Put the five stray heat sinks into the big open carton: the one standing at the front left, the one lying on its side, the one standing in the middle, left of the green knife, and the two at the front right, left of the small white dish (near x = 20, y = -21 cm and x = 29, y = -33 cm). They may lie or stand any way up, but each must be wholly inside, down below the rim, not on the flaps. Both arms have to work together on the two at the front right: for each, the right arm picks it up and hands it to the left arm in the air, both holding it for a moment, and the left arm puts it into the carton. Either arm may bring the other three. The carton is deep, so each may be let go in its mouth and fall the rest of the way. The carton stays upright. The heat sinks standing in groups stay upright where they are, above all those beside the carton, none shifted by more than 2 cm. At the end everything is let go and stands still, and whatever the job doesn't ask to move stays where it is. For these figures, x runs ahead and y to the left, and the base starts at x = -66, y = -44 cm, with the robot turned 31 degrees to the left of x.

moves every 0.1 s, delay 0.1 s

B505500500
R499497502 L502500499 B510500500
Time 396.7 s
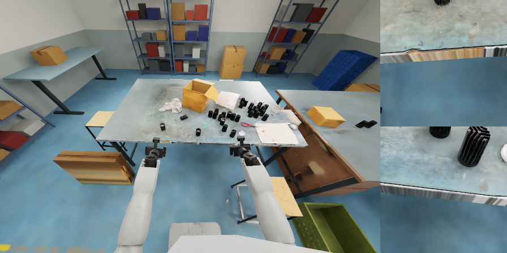C549 R586685362505560580599485504090e582657211 L440689359488561578598518501089e451657208 E500549

R499497502 L502500500 B515500500
R500497502 L502500499 B518500500
R500498501 L502500499 B519500500
L502500500 B519499500
B519499500
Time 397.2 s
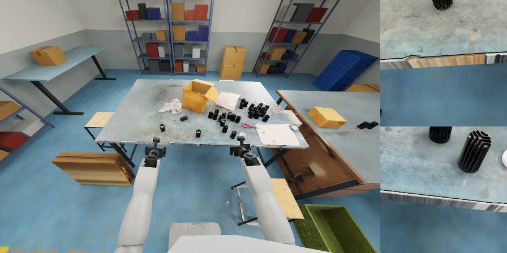C549 R586685362506560580599485503090e580656210 L439689361489561578598518500089e449656209 E500549

B519499500
B519499500
B519499500
B519499500
B519499500
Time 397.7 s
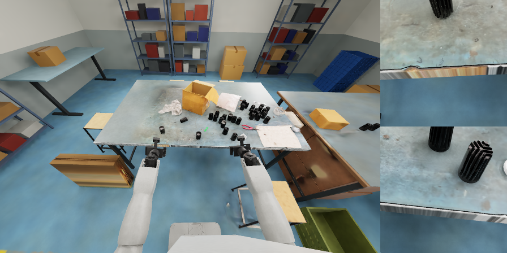C549 R589683363505560580599485505090e587654211 L443686358487561578598518502089e456654207 E500549

B518499500
B518499500
B518499500
B519499500
B519498500
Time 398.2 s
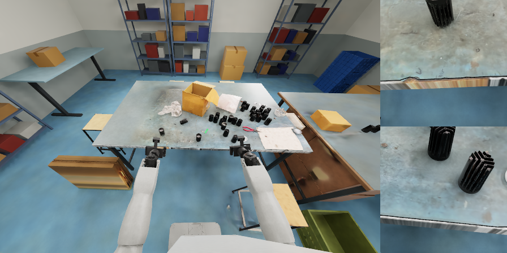C549 R587682362506560580599485504090e582653211 L441685360489561578598518501089e451653208 E500549

B519498500
B519498500
B519498500
B519499500
B519499500
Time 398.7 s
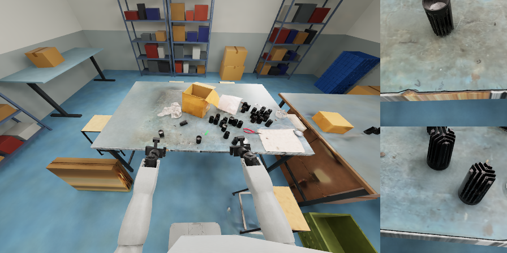C549 R587680361506560580599485503090e581651209 L441683359489561578598518500089e450651208 E500549

B519499500
B514499500
B509499500
hold
hold
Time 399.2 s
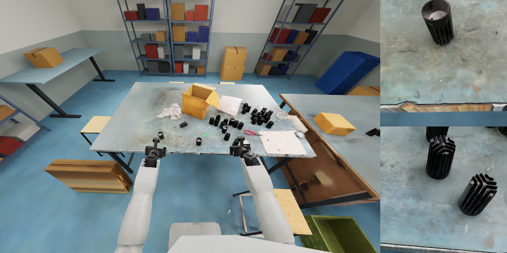C549 R585683361507560580599485503090e579654209 L439687360489561578598518499089e448654209 E500549

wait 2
R500500495 L500500495 B506499500
R500500490 L500500490 B511498500
R500500488 L500500487 B516498500
R500502486 L500502485 B519498500
R500501486 L500501486 B520498500
R500500486 L499500486 B520499500
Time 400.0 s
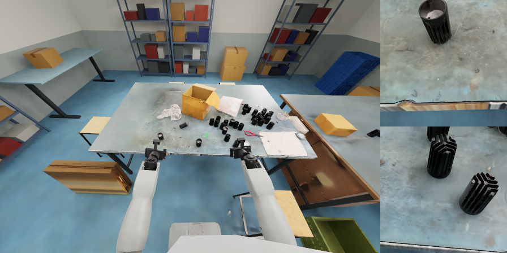C549 R587684357506560580599485504090e582655205 L442688355489561578598518500089e451655203 E500549

R500501486 L498500486 B519499500
R501501486 L498501486 B519499500
R501501486 L498501487 B519499500
R501501486 L499500487 B519498500
R501501487 L499499487 B520498500
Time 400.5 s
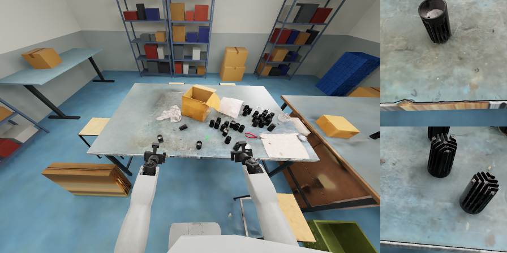C549 R585678351505561579599485505090e582649199 L441682348489561578598518500089e451649197 E500549

R501500487 L499499486 B520498500
R501500487 L499500486 B520498500
R500500486 L498500487 B520499500
R500501486 L498500487 B519499500
R500501486 L498500487 B519499500
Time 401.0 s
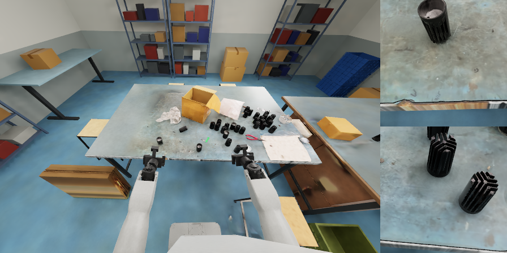C548 R589680347506561579599485504090e585650196 L444684345489561578598518500089e454650194 E500549

R501500487 L499500486 B519499500
R501500487 L499500486 B519498500
R500500487 L498500487 B520498500
R500501486 L498499487 B520498500
R500500486 L499500487 B520498500
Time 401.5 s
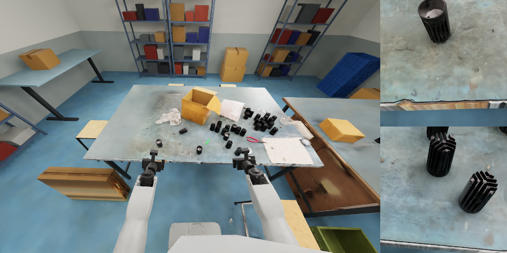C548 R587680341505561579599485505090e584648190 L442684338489561578598518500089e453649187 E500549

R500500486 L499500486 B520499500
R499500487 L498500486 B519499500
R500501487 L498500486 B519499500
R500501486 L499500487 B519498500
R500500486 L499500487 B519498500
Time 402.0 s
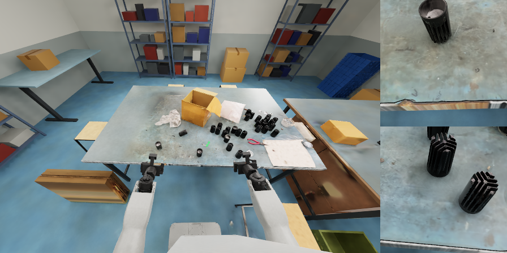C549 R589676336505561579599485506090e588643185 L444680331488561578598518501089e456643180 E500549

R500500486 L498499487 B520498500
R500500487 L498499487 B520499500
R500501487 L499500486 B520499500
R500500486 L499500486 B520499500
R500500486 L498500486 B519498500
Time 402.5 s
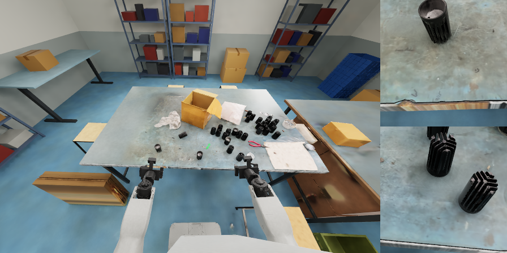C549 R586681327505561579599485505090e582645175 L441684324489561578598518500089e451645173 E500549

R500501486 L498500487 B519498500
R500501487 L499500487 B519498500
R500500486 L499500486 B519499500
R500500486 L499499486 B520499500
R500500486 L498500486 B520499500
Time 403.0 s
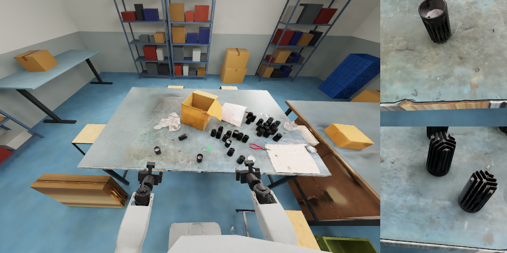C548 R587684319507561579599485503090e581646168 L442688318490561578598518498089e450646167 E500549

R500500487 L499500487 B520499500
R500500487 L499500487 B520498500
R500500487 L499499487 B519498500
R500500486 L498499487 B519498500
R501500486 L498500486 B519498500
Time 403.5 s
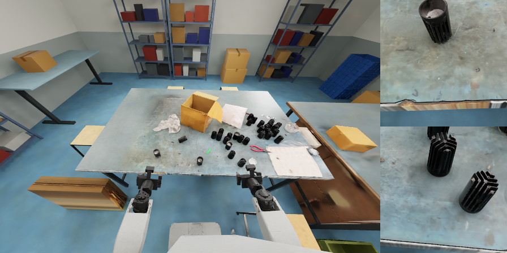C549 R590682315505561579599485505090e586641163 L445685312489561578598518500089e456641161 E500549

R500501486 L499500486 B519499500
R500501486 L499500486 B520499500
R500500486 L499500487 B520499500
R500500487 L499499487 B520498500
R500500487 L499499486 B520498500
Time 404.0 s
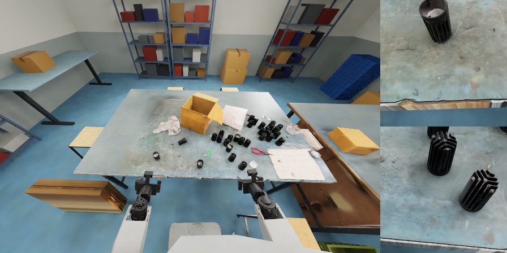C549 R587683301506561579599485504090e581639150 L441687299490561578598518499089e451639149 E500549

R500500486 L499499486 B519498500
R501500486 L498500486 B519498500
R501500486 L499500487 B519499500
R500500487 L499500487 B519499500
R500500487 L499500486 B520499500
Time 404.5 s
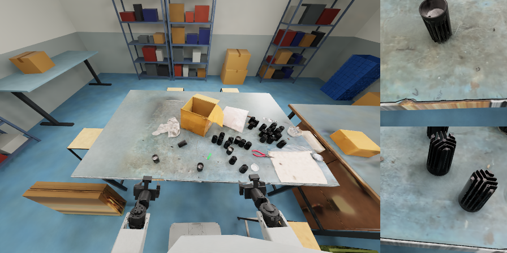C549 R587684301506561579599485505090e582636150 L441687299489561578598518499089e452636149 E500549

R500500486 L499500486 B520499500
R501500486 L499500486 B520498500
R501500486 L499499487 B520498500
R500500486 L498499487 B519498500
R500500487 L499499487 B519498500
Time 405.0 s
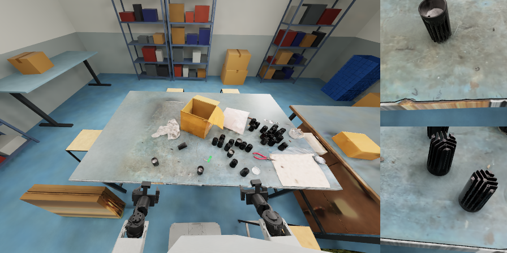C550 R583687295506561579599485504090e577635144 L437691292489561578598518499089e449635143 E500549

R500500487 L499500486 B519499500
R501500486 L499500486 B520499500
R501500486 L498500486 B520499500
R501501486 L498499487 B520498500
R500500486 L499499487 B520498500
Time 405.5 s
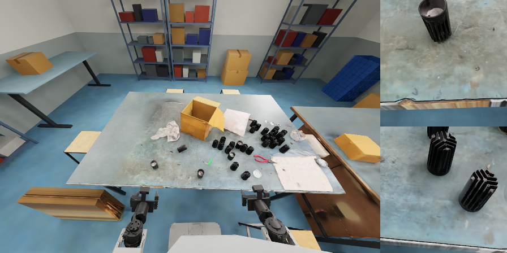C549 R585680289506561579599485504090e578623140 L440683288490561578598518498089e450624140 E500549

R500499486 L499500486 B519498500
R501500486 L499500486 B519498500
R501500487 L498500486 B519499500
R501500487 L498499487 B519499500
R500500487 L499499487 B520499500
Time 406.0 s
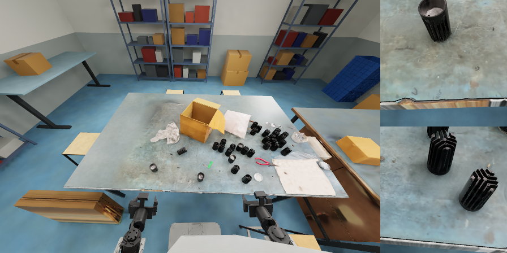C549 R584685280506561579599485504090e576624132 L439689279490561578598518498089e450624132 E500549

R501500486 L499499486 B520499500
R501500491 L499499491 B515499500
R501500496 L498500496 B510499500
L498499500 B505499500
L499499501
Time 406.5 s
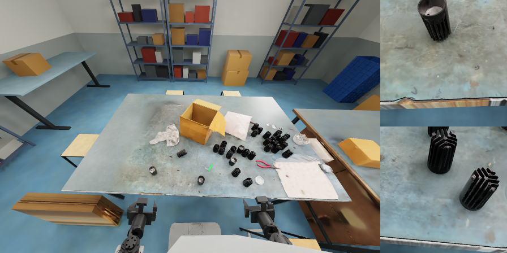C548 R584683281506561579599485504090e577617134 L439686279490562578598518498089e451618134 E500549

hold
hold
R485504506499496501500 L496505517499500498500
R469509512497491502500 L492511534497501495500
R453513519496487502500 L487516554496502494500
R450515522496485502500 L484516563496502494500
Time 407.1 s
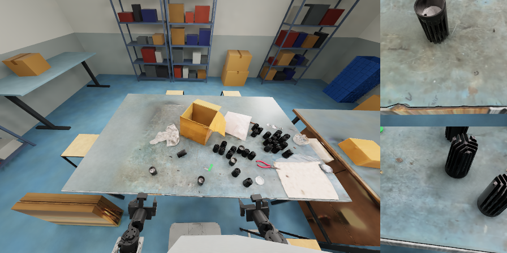C548 R573685284498563577598488513090e579621138 L437690289494565576599512498089e449626143 E500549

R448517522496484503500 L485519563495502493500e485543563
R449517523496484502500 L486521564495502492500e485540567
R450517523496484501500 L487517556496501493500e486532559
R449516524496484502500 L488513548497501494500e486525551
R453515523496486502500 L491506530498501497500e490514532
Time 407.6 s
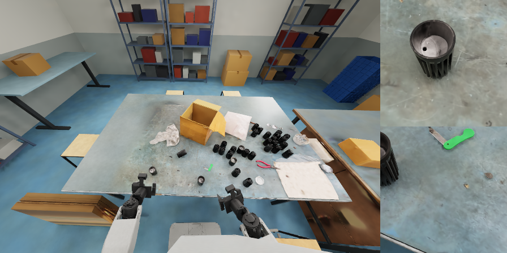C548 R545694294472569567591496541090e585633153 L432698312503570571600500495089e443640163 E500549

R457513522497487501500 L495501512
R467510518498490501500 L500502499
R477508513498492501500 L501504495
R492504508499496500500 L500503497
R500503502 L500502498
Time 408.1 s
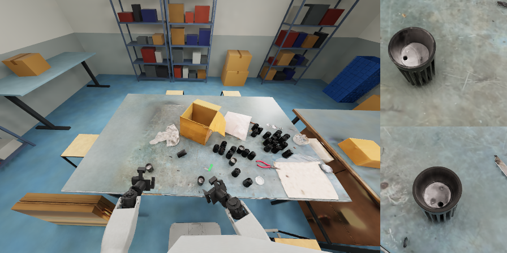C548 R529697302460569560584500555090e586641168 L430697315504570571600500494089e441643170 E500549

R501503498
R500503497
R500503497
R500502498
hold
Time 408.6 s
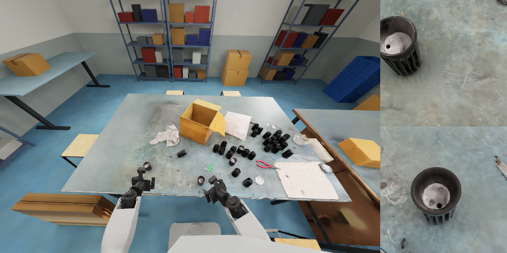C548 R529698302460570560584500555090e586642169 L430698315504570571600500494089e440643170 E500549

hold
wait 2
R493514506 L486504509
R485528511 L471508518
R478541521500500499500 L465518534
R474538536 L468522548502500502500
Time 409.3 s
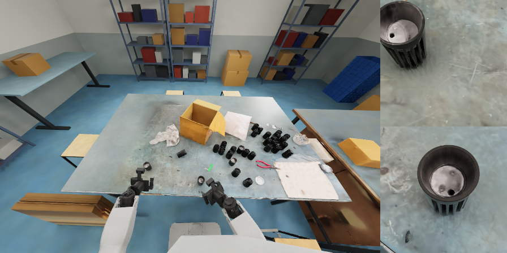C548 R524710302460572557583501556090e584644173 L422704319504572569600500495089e438644176 E500549

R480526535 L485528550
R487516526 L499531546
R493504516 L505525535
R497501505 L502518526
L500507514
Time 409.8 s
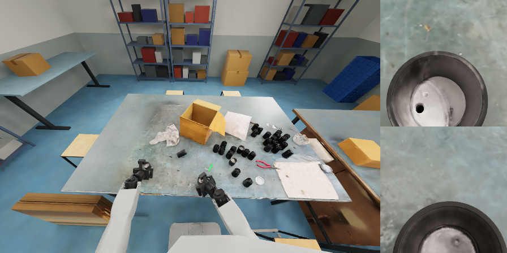C548 R519718313460571559583500556090e577649184 L419717338504571570600500494089e435649195 E500549

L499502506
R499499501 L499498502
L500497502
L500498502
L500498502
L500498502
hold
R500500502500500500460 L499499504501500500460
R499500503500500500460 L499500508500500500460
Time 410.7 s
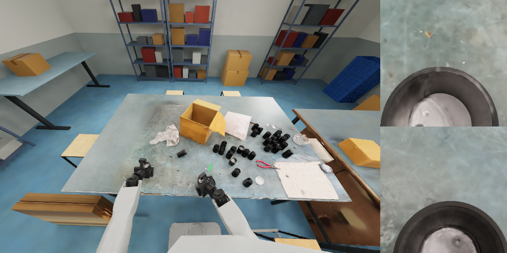C548 R518718313461571559583500556075e577649184 L419718339504571571600500494074e435650198 E500549

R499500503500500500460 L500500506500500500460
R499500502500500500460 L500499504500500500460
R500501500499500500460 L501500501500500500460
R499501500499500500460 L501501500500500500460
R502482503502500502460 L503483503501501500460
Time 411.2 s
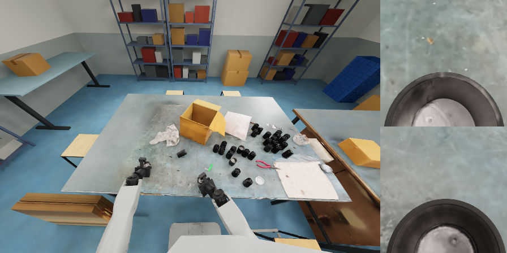C548 R518718314461571559583500556048e577649183 L418718341504571571600500494047e435650199 E500549

R504463506504500503490 L506465505503503500490
R512446518508501505490 L517449518506504499490
R522440529509502506490 L525447526506505499490
R529444536509502505490 L531449535506505498490
R530445542510502504490 L538452541507505498490
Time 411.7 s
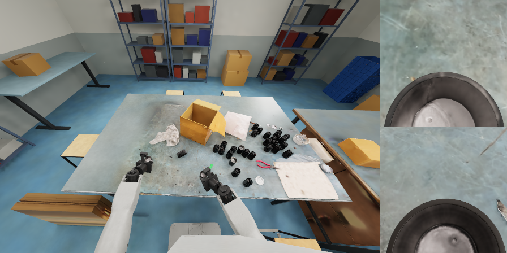C548 R525697322458562566584501554048e580649184 L428699348509566574599499488047e435650201 E500549

R530447544510501504490 L539456543507505498490
R530448544509501505490 L540458543506505498490
R531448545509501505490 L540460542506505499490
R531448546510501505490 L539458543506504499490
R528450543509501504490 L539458543506504498490
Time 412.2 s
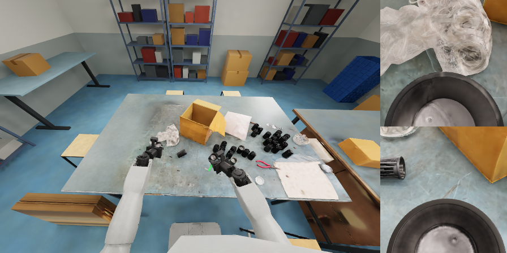C548 R540674343455549575586501551048e585650196 L447681368518559579598499479047e439651216 E500549

R527453540508501504490 L539459543506504498490
R519464530506501503490 L539459543506504498490
R515473523505501502490 L539460542506504499490
R507485511503500501490 L540459542506504499490
R502493504 L540459542506504498490
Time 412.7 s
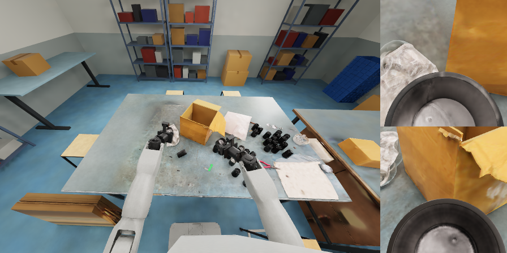C548 R548658358454539580587500549048e587651207 L467663388525551582596499471047e446650236 E500549

R501498500 L539459543506504498490
R501498500 L540460543505505499490
R501497500 L542462544504505499490
R501497500 L542464545503504499490
R501497500 L544470546501503500490
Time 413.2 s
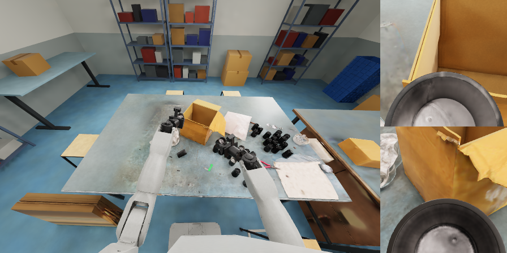C548 R549659358454539580587500550048e588651208 L485648406531546583594499465047e454644255 E500549

R500498500 L547475547499503501490
L549487547495502503490
L549496548492501504490
L545516545489501505490e527454556
L544532542488502505490e528447556
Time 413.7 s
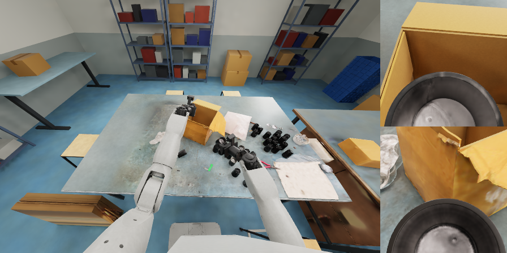C548 R549658358454539580587500550048e588651208 L506645426532553578592500462047e467631278 E500549

L535545534487502505490e527447550
L526553530488501506490e530442548
L518546521490501505490e527447540
L514538516493501504490e526449535
L510521510496501502490e518464523
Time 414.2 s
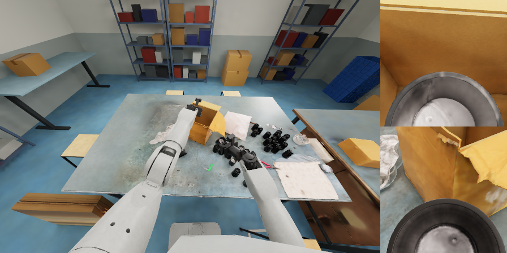C548 R549658358454539580587500550048e588651208 L517666437529568567591501459047e476612295 E500549

L506505506e510480512
L503496504
L502495502
L501498501
hold
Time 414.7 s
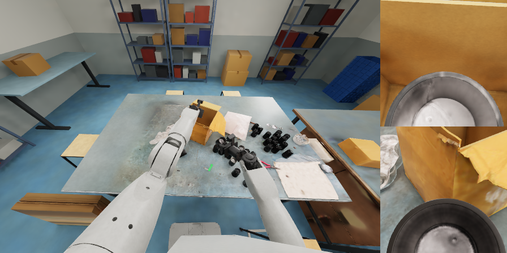C548 R549658358454539580587500550048e588651208 L520668438529570566591501458047e480605299 E500549

hold
L500497501500500499540
L500496501500500499540
R495492515500502501490 L495482493503500499538
R490484530500504501490 L490467484505502498518
R484474547501506500490 L478461469509503496500e450561457
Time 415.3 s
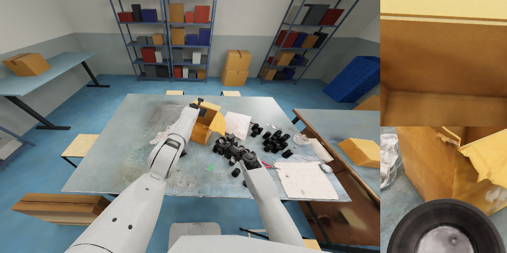C548 R548658361456541580588502548048e585651213 L522658439532565569590501457088e476610296 E500549

R479466557502507500490 L465468453509503496500e440565447
R478468560500507500490 L455480439510504496500e433567436
R479473561499507500490 L452487428511505496500e431565426
R478478562497505499490 L451502420508508497500e428557423
R476481565496504498490 L449518415505510499500e426549422
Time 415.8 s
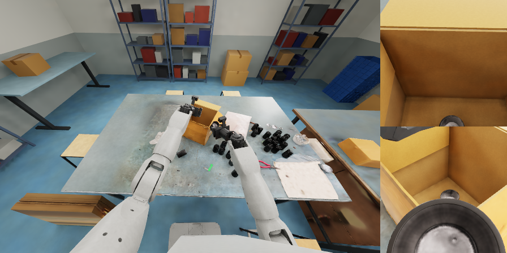C548 R538646387464541584592501539048e573650238 L509648424538554575588502453088e457629279 E500549

R476486568494503497490e474476573 L447536415500512502500e423537427
R475488572492503497490e475469577 L448549417496513505500e423526434
R473496575490502496490e476461580 L450559424493514508500e427514446
R472504578488502495490e475453584 L456563431490515510500e433504458
R472520577486501495490e475447582 L460565438489516510500e441497468
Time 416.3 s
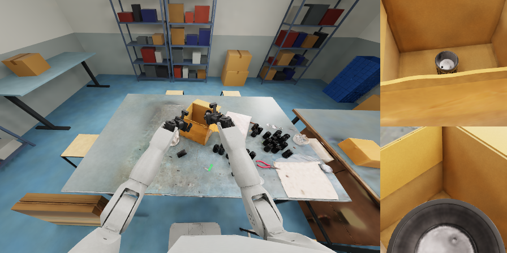C548 R531645409468550580593501536048e565642261 L493662399546558567580504441089e435639260 E500549

R472534576485501494490e473439583 L461562445489515510500e449492476
R475548567485501494490e474438576 L461557453489512510500e457490482
R478558558485501494490e474435571 L464551460490511510500
R482555544487501495490e477442559 L469545465492510508500
R487549532489501495490e480448549 L474542466493510507500
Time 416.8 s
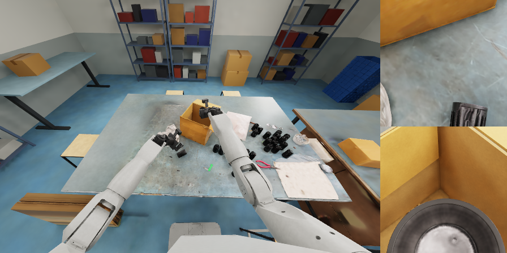C548 R523661431473565571594501535048e558626284 L477691373550576540561501421089e414636250 E500549

R492531520492501496490e487463533 L478533474494507506500
R495514511496500498490e493478519 L483525481495505505500
R498500505 L490513491498502503500
R499496502 L496506496
L499502498
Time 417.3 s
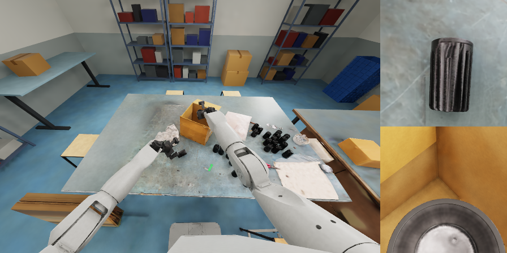C548 R521670436475570567594500534048e554616294 L471701365548582532555500416089e409634248 E500549

L499502499
L499502499
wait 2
R499500500500500500540 L506516500500502500500
R499500500500500500540 L512531500500505500500
R499500500500500500538 L522544504499504500500
R499500500500500500518 L531546510499503499500
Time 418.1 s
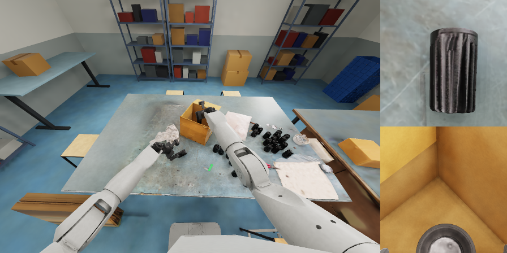C548 R521670436475570567594500534086e554616294 L473712365548582529551501414089e413635251 E500549

L528533512
L522519512
L512507507
Re505499501 L499503505
Re505499501 L497500502
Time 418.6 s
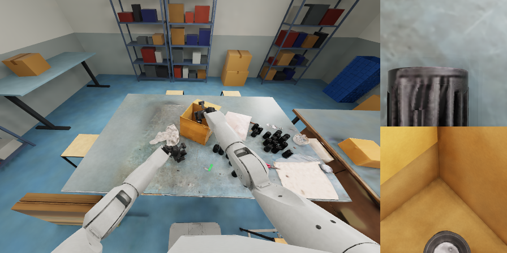C548 R520670436474570567594502534089e554616294 L483723368550582528549499413089e425638257 E500549

R502500501 L498500501
R505500501
hold
hold
R501502499
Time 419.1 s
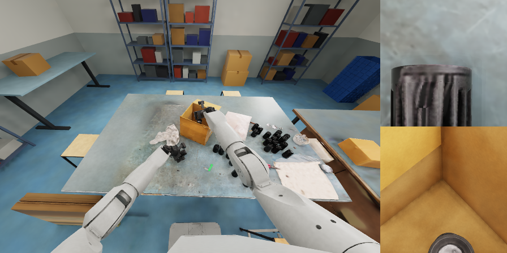C548 R520669436474570567594501535089e554616294 L483723368550582528550499413089e425637257 E500549

hold
hold
hold
R504483494502500501500 L499501502500500500460
R508466487505500502500 L499501504500500500460
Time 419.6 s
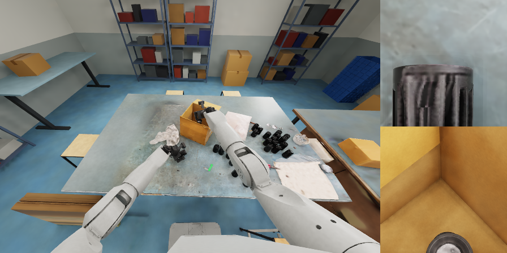C548 R520666436474569568594501535089e557618291 L483723368550582528550500413074e425637257 E500549

R517453477509501503500 L500500503500500500460
R525459465509501503500 L502499501500500500460
R532473451509501503500e538545447 L502499500500500499460
R537481442509500503500e542545439 L502500500500500499460
R542494435509500503500e543543432 L503482502502497498460
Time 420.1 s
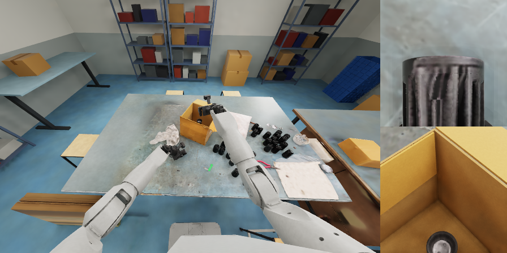C548 R529645422471555578594500535089e568633275 L481723369549582528550500413046e424637257 E500549

R546503430508500503500e543540425 L504463504504493496490
R546512425507500503500e543536419 L510445510507491493490
R548518421506500502500e543532414 L508443513508490493490
R549524418505500501500e543527410 L513443518507490492490
R550529415504500501500e544521407 L518444520507490492490
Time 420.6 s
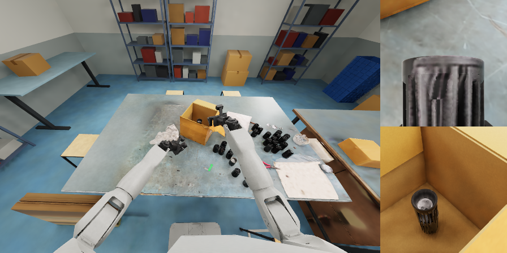C548 R545648400471549582594500533089e582645251 L483699376550574545564504423046e422639252 E500549

R551535412e544516404 L522442525508490492490
R552539410e543510401 L526442525508491491490
R553542408e542504399 L525443525507491491490
R554544406e541498397 L523443526507490491490
R554545406499500499500e539493398 L523442528508490492490
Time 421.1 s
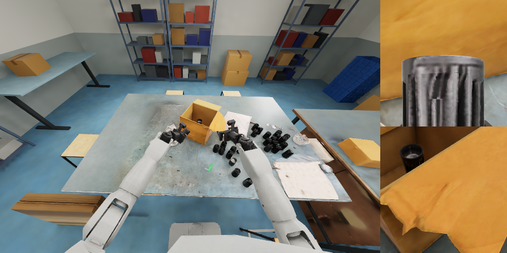C548 R561658377471546584595501532089e594649225 L490672390548560564578505437046e429641252 E500549

R543536423e531492417 L518463517505495495490
R543536422e530487418 L519462517505496494490
R532528440e522488437 L510476511503496496490
R534531437497500499500e522485438 L512468521503494496490
R535532437496500498500e520482439 L522458530503493495490
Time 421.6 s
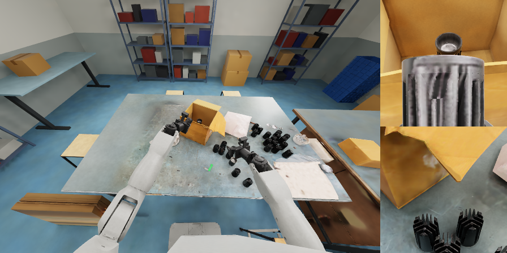C548 R575669353472547584595500532089e603646200 L496657399544552573584504446046e439641258 E500549

R525524455496500499500e514486457 L520464524503495495490
R526525453495500498500e514484459 L526466531502497496490
R528527449494500498500 L526474541499495498490
R532527446492500498500 L529490551494495501490
R533530443490500497500 L540490555493498502490
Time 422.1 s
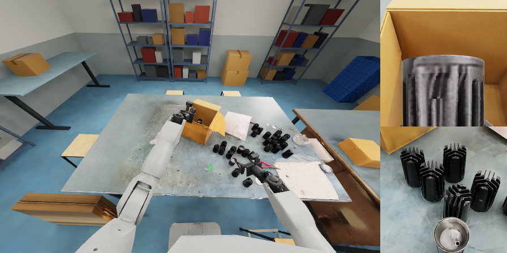C548 R590681330474554580595500531089e610638179 L505646417538552577590500456046e453634272 E500549

R531531443490500497500 L535511553491499504490e543455556
R530530444490500497500 L532533549489498505490e544449554
R529527448490500497500 L526548538488498505490e542450546
R527525451491500497500 L522554530488498505490e543447542
R521520462493500498500 L517548521491498504490e537452535
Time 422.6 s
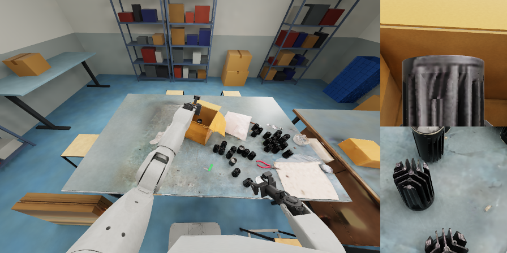C548 R604693307478567571595500530089e616628164 L515655434533563570591500458046e468619290 E500549

R515515471495500499500 L514540514493499503490e534453530
R507508485 L509520510496499502490e523467520
R503502495e496500497 L507503506e512481511
Re496502499 L506494504
L504496501
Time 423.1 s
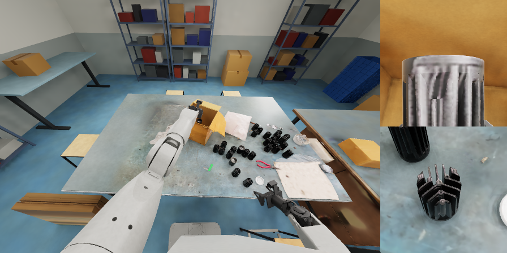C548 R609698296478571567595501530089e618623158 L519668438529570565591500459046e478605300 E500549

L503499500
hold
L502499500
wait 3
R496511511 L500500500500500500540
R491522522 L500500500500500500540
R486531533 L500500500500500500540
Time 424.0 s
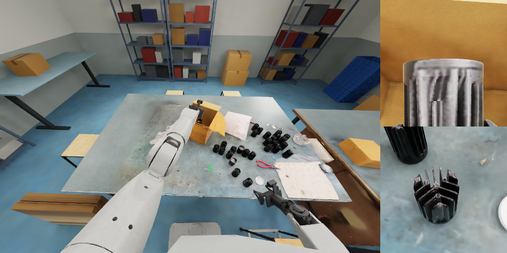C548 R608701298478572566595501531089e617624160 L520668438530570565591500459060e478605300 E500549

R492518525 L500500499500500500519
R493521528 L500501499500500500505
R494520524501500498500
R492524519
R497509513
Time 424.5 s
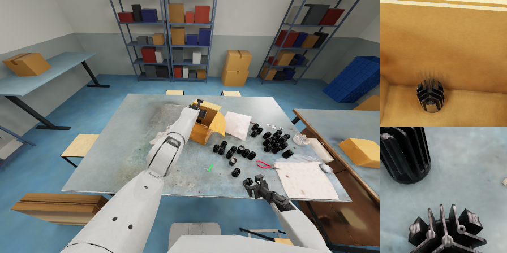C548 R602715311478572566595501532089e614634173 L520667439530569566591500459088e478605300 E500549

R502501506
R502500501
hold
hold
hold
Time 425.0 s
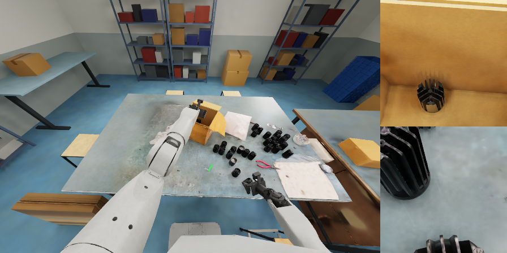C548 R602714314478571567595500531089e613636176 L520667439530569566591500459088e478606299 E500549

hold
hold
R501500498500500500460 L501483490504501498500
R502500497500500500460 L502467480508503496500
R502501497500500500460 L502460458513505493500e454569447
R502500499500500501460 L500462439515505491500e449574434
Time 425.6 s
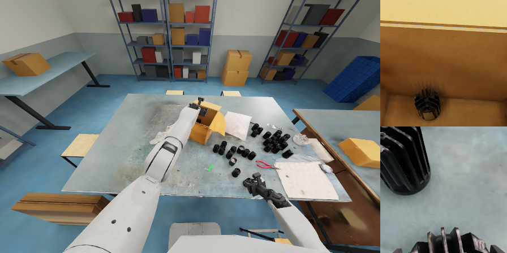C548 R602715313478571567595500531050e613636175 L522659437533564569590500457089e474613295 E500549

R500499500500500501460 L500471420517506490500e448577419
R501499501500500500460 L503477404519508489500e449576407
R499482502501497501460 L506486395519511489500e448570402
R499482502501497502490 L506491407516510491500e456556415
R500470503502495502490 L506497400516512491500e453550411
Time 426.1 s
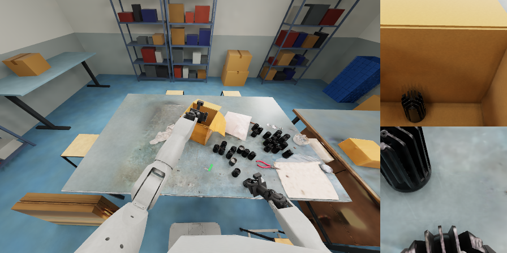C548 R602711312476571566594501533046e615634175 L522651416543547577587500451089e459634273 E500549

R498480502501496502490 L505499416513511493500e461538427
R489466508502493503490 L506507410513515493500e455532426
R479454513502489505490 L507513405513519493500e450525427
R467446520504487507490 L506521403512523493500e447517432
R466449528505488506490 L503527404511526495500e447510439
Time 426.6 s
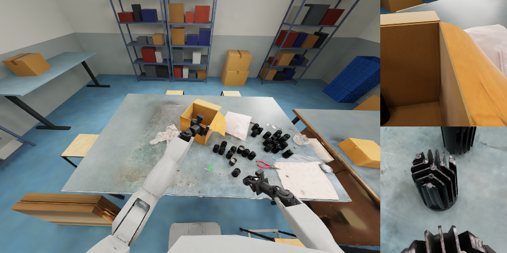C548 R595695315462568563588507546046e621631177 L526652384564527572574502433089e443645249 E500549

R458458530504488505490 L501530410510526496500e451503449
R452463530503488506490 L498529422509523497500
R452464532503489506490 L499524435508519498500
R455463534504490506490 L501516444508518497500
R454462534505489506490 L502511457506514497500
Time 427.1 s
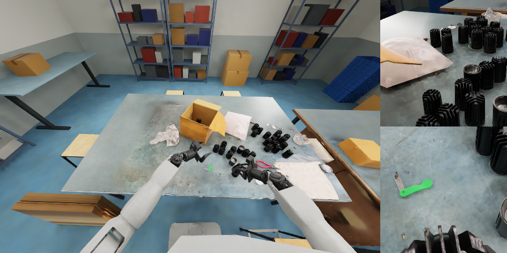C548 R574681327445562557578513561046e624634190 L528664348588513546545510411089e426647230 E500549

R454462533504489506490 L501511468504510499500
R456465532504490505490 L500505485502504500500
R460467531504491505490 L500503494
R469474524503493504490
R477480518502495503490
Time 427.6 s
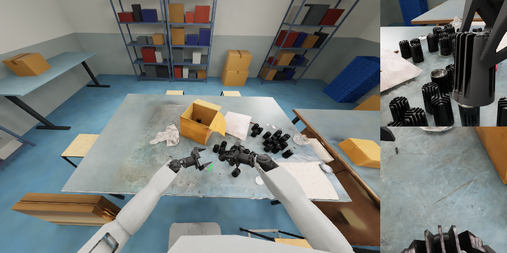C548 R551663342430552548563515576046e622639210 L529666338593509536534514407089e422646227 E500549

R489489510501498502490
R496496504
R498499499
R498499499
R498499500
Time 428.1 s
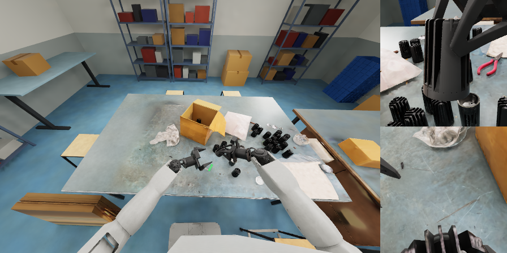C548 R549661345429551548562515577046e620640215 L529666338593509535534514407089e422646227 E500549

hold
R498499500
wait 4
L513502505
L527504509
L542506513
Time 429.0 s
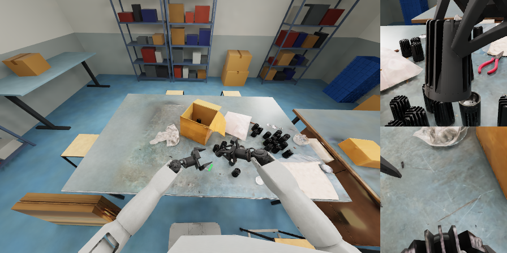C548 R549662345428551548562516577046e620640215 L531668338593510536534514407089e424646227 E500549

L550503517500501498500
L539500516
L526500513
L511500507
L502503504
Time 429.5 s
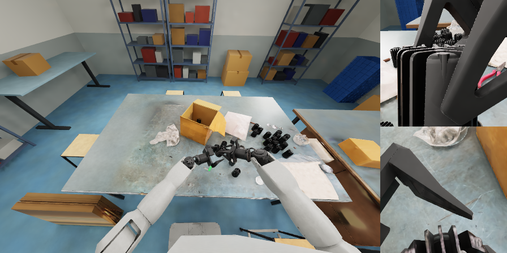C548 R549662345428551548562516577046e620640215 L550669344594508535533513407089e438649235 E500549

L499502501
hold
hold
hold
L499501501500500500460
L500500500500500500460
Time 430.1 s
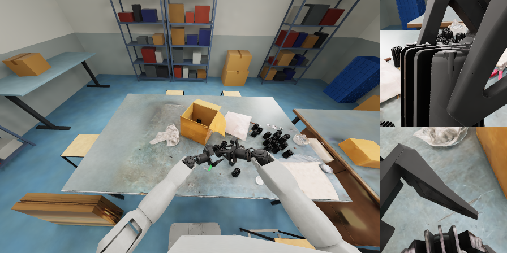C548 R549662345428551548562516577046e620640215 L550669344593508535533513407081e439649236 E500549

L500500500500500500460
L500500500500500500460
L500500500500500500460
L500499500500500500460
L500500500500500500460
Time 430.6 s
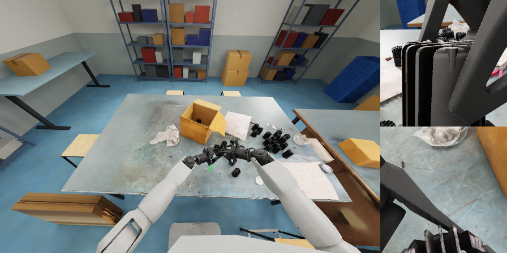C548 R549662344428551548562516577046e620640215 L550669344593508535534513407048e439649236 E500549

hold
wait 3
R501499499500500500540
R502499499500500500540
R517495489500501499540
R533492479499502498520
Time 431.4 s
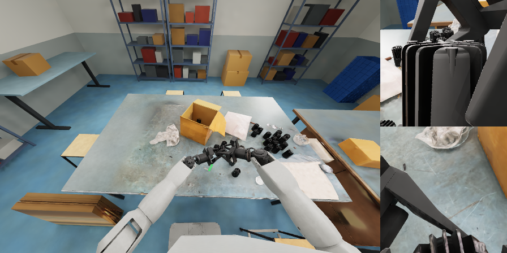C548 R549659344428550548562516577085e621639212 L549669344593508535534514407048e439649236 E500549

R547510469497507494505 L496491515498494501490
R552530464496511491500 L491483531495487502490
R548548461495514491500e506488444 L487472546494480503490
R547558459494516490500e497490443 L487464552493478503490
R549564460494518489500e490492446 L491461552493478502490
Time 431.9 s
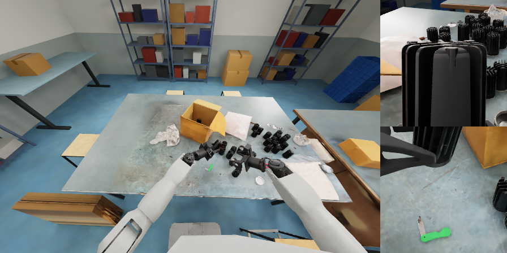C548 R570668331442558557575511565089e625634194 L542665360580520556556507417048e442649238 E500549

R549566461494518489500e484495450 L491461553493478502490
R542563463494516490500e481497458 L490465555492479503490
R536558467494515492500 L490466556492481503490
R526540477496511494500 L489469560493484503490
R520526485497508496500 L487473561493486503490
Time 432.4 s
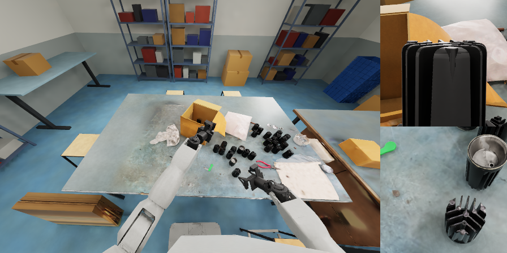C548 R590696315468570563591503542089e620632176 L534651387553535577582502443048e456646250 E500549

R511512494499503498500 L486480563492490504490
R507505499 L486483563491492504490
R504502500 L485490565490495505490
R503502500 L483495567490496505490
R503502500 L484510566489497505490e512452563
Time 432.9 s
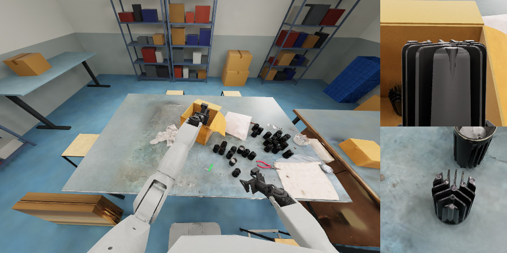C548 R591697314470570564591502541089e617632174 L526649415540551576589501454048e466634272 E500549

R502501500 L483523566487497506490e516443565
L485537557487497507490e521440561
L487545552487497507490e529432560
L492542539489498506490e531437550
L494538529491498505490e534438543
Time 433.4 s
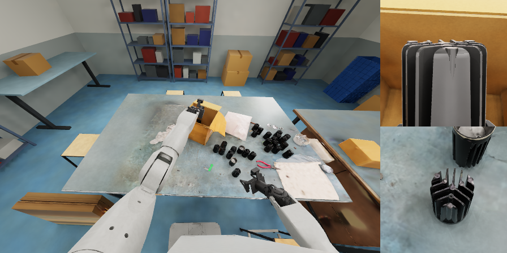C548 R591698314470571564591501541089e617632174 L520663434532565568590500457048e471617292 E500549

L496524519494498503490e526454530
L499511511496499502490e517470518
L502498505
L505493503
L503497501
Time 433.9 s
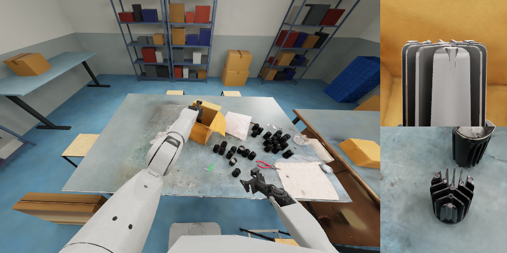C548 R591698314470571564591501541089e617632174 L518670438529571565591501458048e478604300 E500549

L502498501
L503497501
L503497501
L503497501
L502497501
L501498501
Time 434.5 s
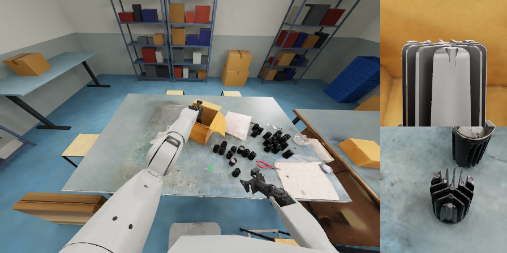C548 R592698314470571564591501541089e617632174 L519670438529570565591500458048e478604300 E500549

hold
hold
hold
hold
R497511510 L500500500500500500540
R494523521500501499500 L500500500500500500540
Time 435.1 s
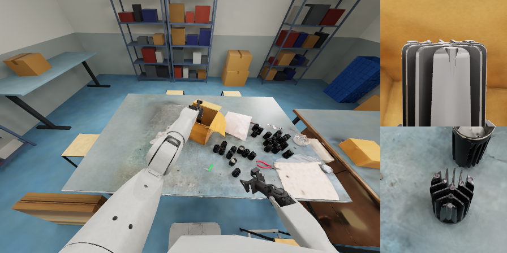C548 R592699314471571564592501540089e616634177 L519669438530570565591500458053e478604301 E500549

R490533533 L500501499500500500537
R485535539 L500502499500500500516
R490527533 L499503499
R494517525 L499501499
R498505514 L499502499
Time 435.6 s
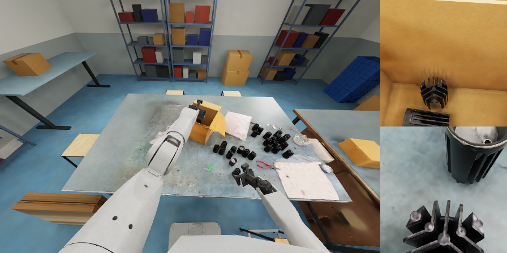C548 R588713330472571565592500539089e611641190 L519668439530569565591500458088e478604301 E500549

R498503504
R498503498
R498502498
R497501498
R497501498
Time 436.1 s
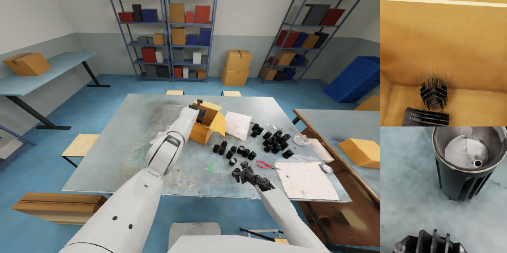C548 R588714331472571565592500539089e611642192 L520668439530569566591500458088e478604301 E500549

R498501499
hold
hold
hold
R498500497499500500460 L501483490504501498500
R495500495500500500460 L502466480508502495500
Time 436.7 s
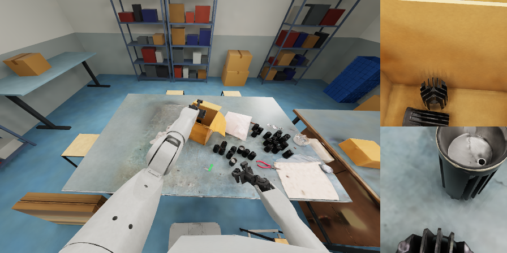C548 R587714331472571565592500539075e610642192 L521666439531569566590500457088e476608298 E500549

R497501496500500500460 L503457459513504492500e451571447
R498502497499500500460 L498457440516505491500e445576434
R501500500500500500460 L498465421518506490500e444579419
R501500500500500500460 L501472404520507489500e445579406
R497481502501496502460 L504481394520510489500e445572401
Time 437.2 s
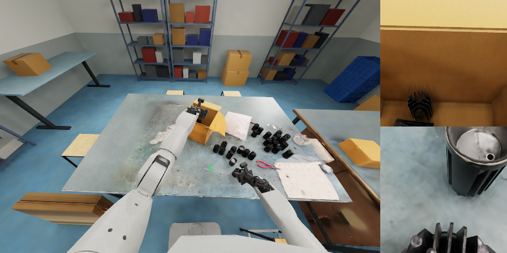C548 R586714330472571565592500539045e611642191 L522654426539555574588500453088e464626283 E500549

R498481502501497502490 L504487405517510491500e453558413
R497468503502494503490 L505493398517512490500e450552410
R500478503501496502490 L503496414513510492500e458540425
R488462509503492504490 L504504407513515492500e453533424
R475450512503489507490 L507511401513519493500e449527425
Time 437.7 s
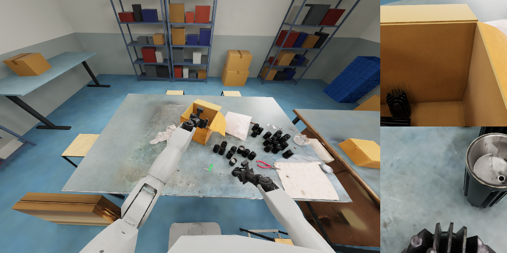C548 R584705329464570562588504547045e615640192 L524651401553537577582500443088e449641260 E500549

R462439517504486509490 L506520399513523493500e445519429
R461438524506487507490 L504525400512526494500e445511436
R458443524505487507490 L501529405511526495500e448504445
R454446521504486508490 L498529416510524497500e456499457
R458449520504487508490 L498525432508520498500
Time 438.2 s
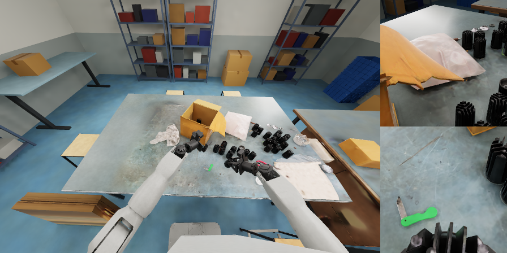C548 R564681336442560555575513565045e619639200 L528659362580517557557506418088e432647237 E500549

R463451521505489507490 L499517443508518497500
R472461518504492505490 L502508458507514497500
R479470513503494504490 L500508470505509499500
R489484507502497502490 L500505484502504500500
R497493503 L500501494
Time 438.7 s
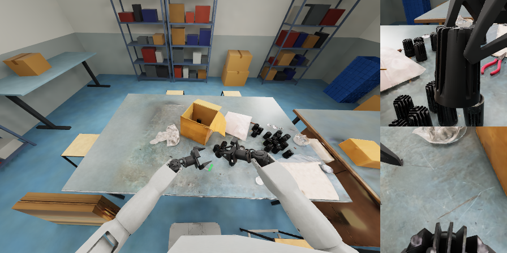C548 R549661345428551548562515577045e619640214 L529667338593509536534514407088e421645227 E500549

L500498500
L501498500
hold
hold
hold
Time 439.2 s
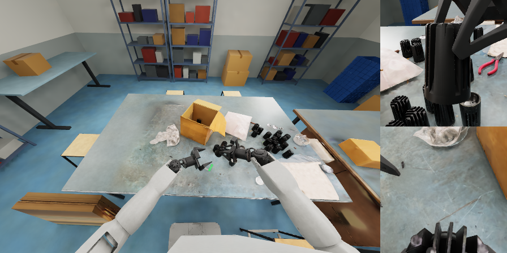C548 R549662345429551548562515577045e619640215 L529666338593509536534514407088e422646228 E500549

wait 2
L513501504
L526504509
L542506513
L549503517501501498500
L539500515
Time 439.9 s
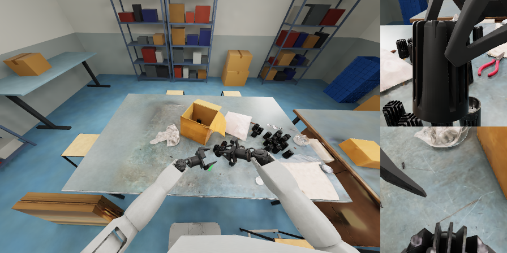C548 R549661345428551548562515577045e619640215 L540669340593509535534514407088e428647231 E500549

L526500511
L511500506
L501503503
L499503501
L499502501
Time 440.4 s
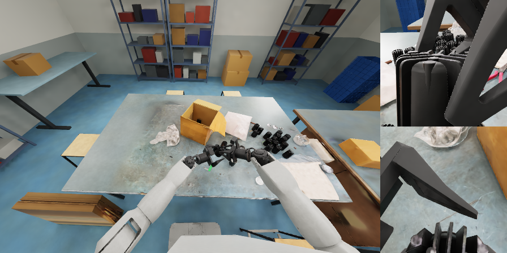C548 R549661345428551548562515577045e619640215 L550668344594507534533514407088e438648237 E500549

L499502501
L499502501
L499502500
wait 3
L500501500500500500460
L500500500500500500460
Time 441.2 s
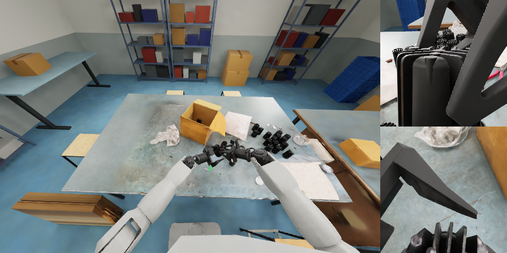C548 R549661345428551548562515577045e619640215 L550669344594508535533514407074e438648237 E500549

L500500500500500500460
L500499500500500500460
L500500499500500500460
L500500499499500500460
L500500499499500500460
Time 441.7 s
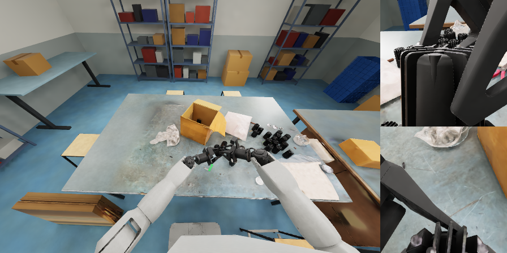C548 R549661344428551548562515577045e619640215 L549669345593508535534514407048e438648236 E500549

hold
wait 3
R501499499500500500540
R501499499500500500540
R513490490500500500540
R528483483499500500520 L500498502
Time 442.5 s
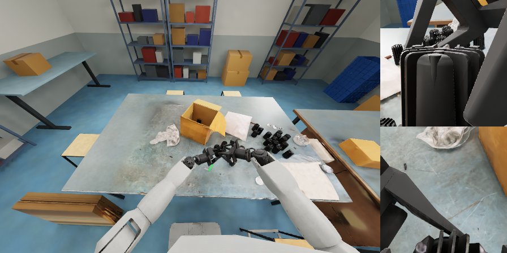C548 R549659343427549548561516577085e622638212 L549670344593509535533513407048e438649236 E500549

R543477473499500499505 L496490517499493501490
R548475469 L491483532496486502490
R536483472 L487473546493481503490
R523492479 L487466553493478503490
R508500487 L489463555493478502490
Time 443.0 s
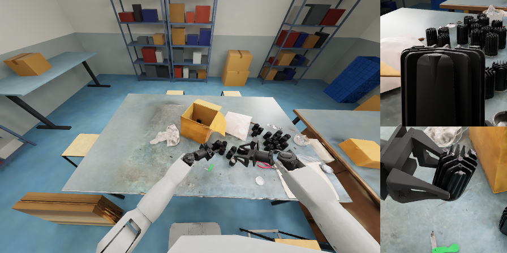C548 R568647332428550548562515577089e632631202 L542665360580520556556507418048e441649238 E500549

R503503495 L490463554492478502490
R501502499 L489466556492479503490
L490467557492481503490
L489471560492484503490
Re506495501 L487474562492485503490
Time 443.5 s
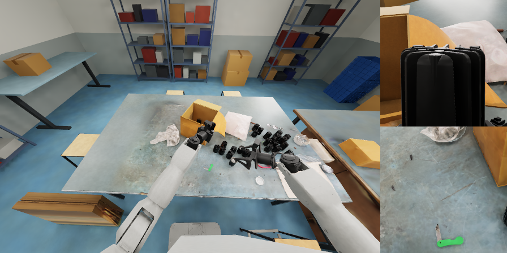C548 R568648331428550548562516577089e633630200 L534651387554535577582501442048e455646250 E500549

Re506495501 L486480563492489504490
L486484563491492504490
L486491565491495505490
L483497567490496505490
L483512565489497506490e513452563
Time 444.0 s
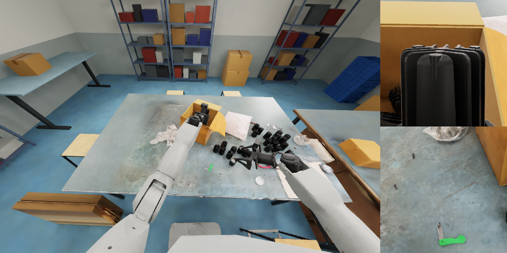C548 R569647330427550547561516578089e635629200 L526649415539551577589501454048e465634273 E500549

L483524565487497507490e518443565
L484537557487497507490e523440560
L488545551487497507490e531432559
L493542538489498505490e533436550
L495538528490498505490e535438543
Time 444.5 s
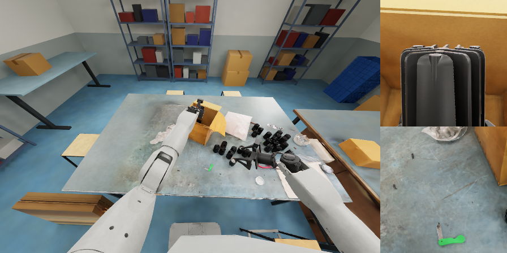C548 R569648330427551547561516577089e635629200 L520663434532565569590500457048e471617292 E500549

L496524518493498503490e526453530
Re504497500 L498511511496499502490e517469519
Re504497500 L501498506
L504494503
L502498501
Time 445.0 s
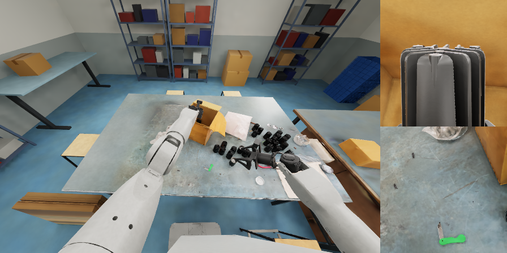C548 R568648330427551546561517577089e635628200 L519669438529570565591500458048e478604301 E500549

hold
hold
L502499500
L501498500501500500540
L501498500500500500540
L496481491502500499537
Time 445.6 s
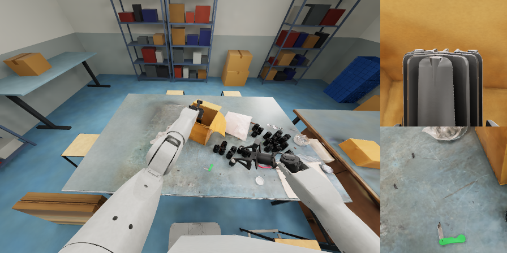C548 R568648330427551546561517577089e635628200 L520668439530570565591500458073e476607299 E500549

L490467481504500498517
L481454464507500497500e444563455
L467456448507499497500e437568445
L460458436507499497500e435567437
L460456427508499497500e436563432
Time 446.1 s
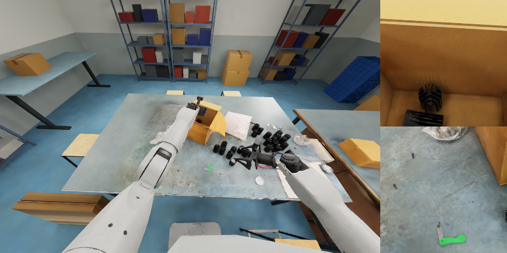C548 R568648330427551547561517577089e635628200 L517653431533564570591500458088e465620289 E500549

L465460430508500497500e444553437
L469468435507500497500e451543443
L476482452504500499500e465529458
L483495471e479516475
L492504490
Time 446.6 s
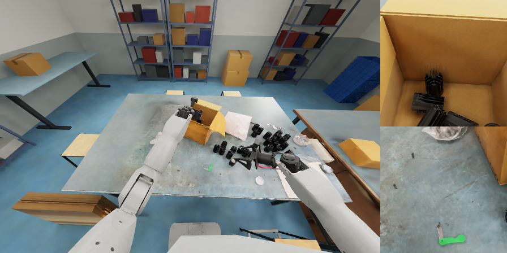C548 R568648330427551546561517577089e635628200 L507643411535557575591500458088e450634273 E500549

L497501499
L499497500
L499498500
hold
hold
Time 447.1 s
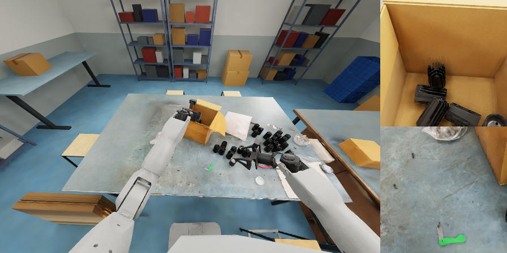C548 R568648330427551547561517577089e635628200 L507644410534557574591500458089e449635271 E500549

hold
hold
hold
hold
hold
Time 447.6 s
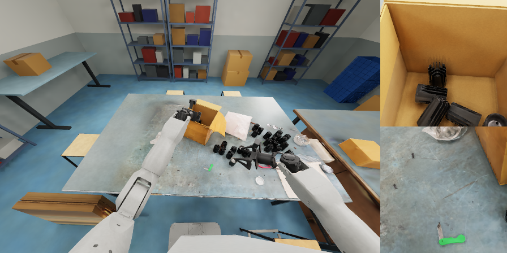C548 R568648330427551547561517577089e635628200 L507643410534557574591500458089e449635271 E500549

hold
hold
hold
hold
hold
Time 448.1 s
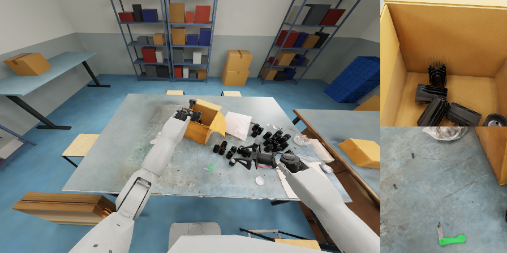C548 R568648330427551547561517577089e635628200 L507643410534557574591500458089e449635271 E500549

done
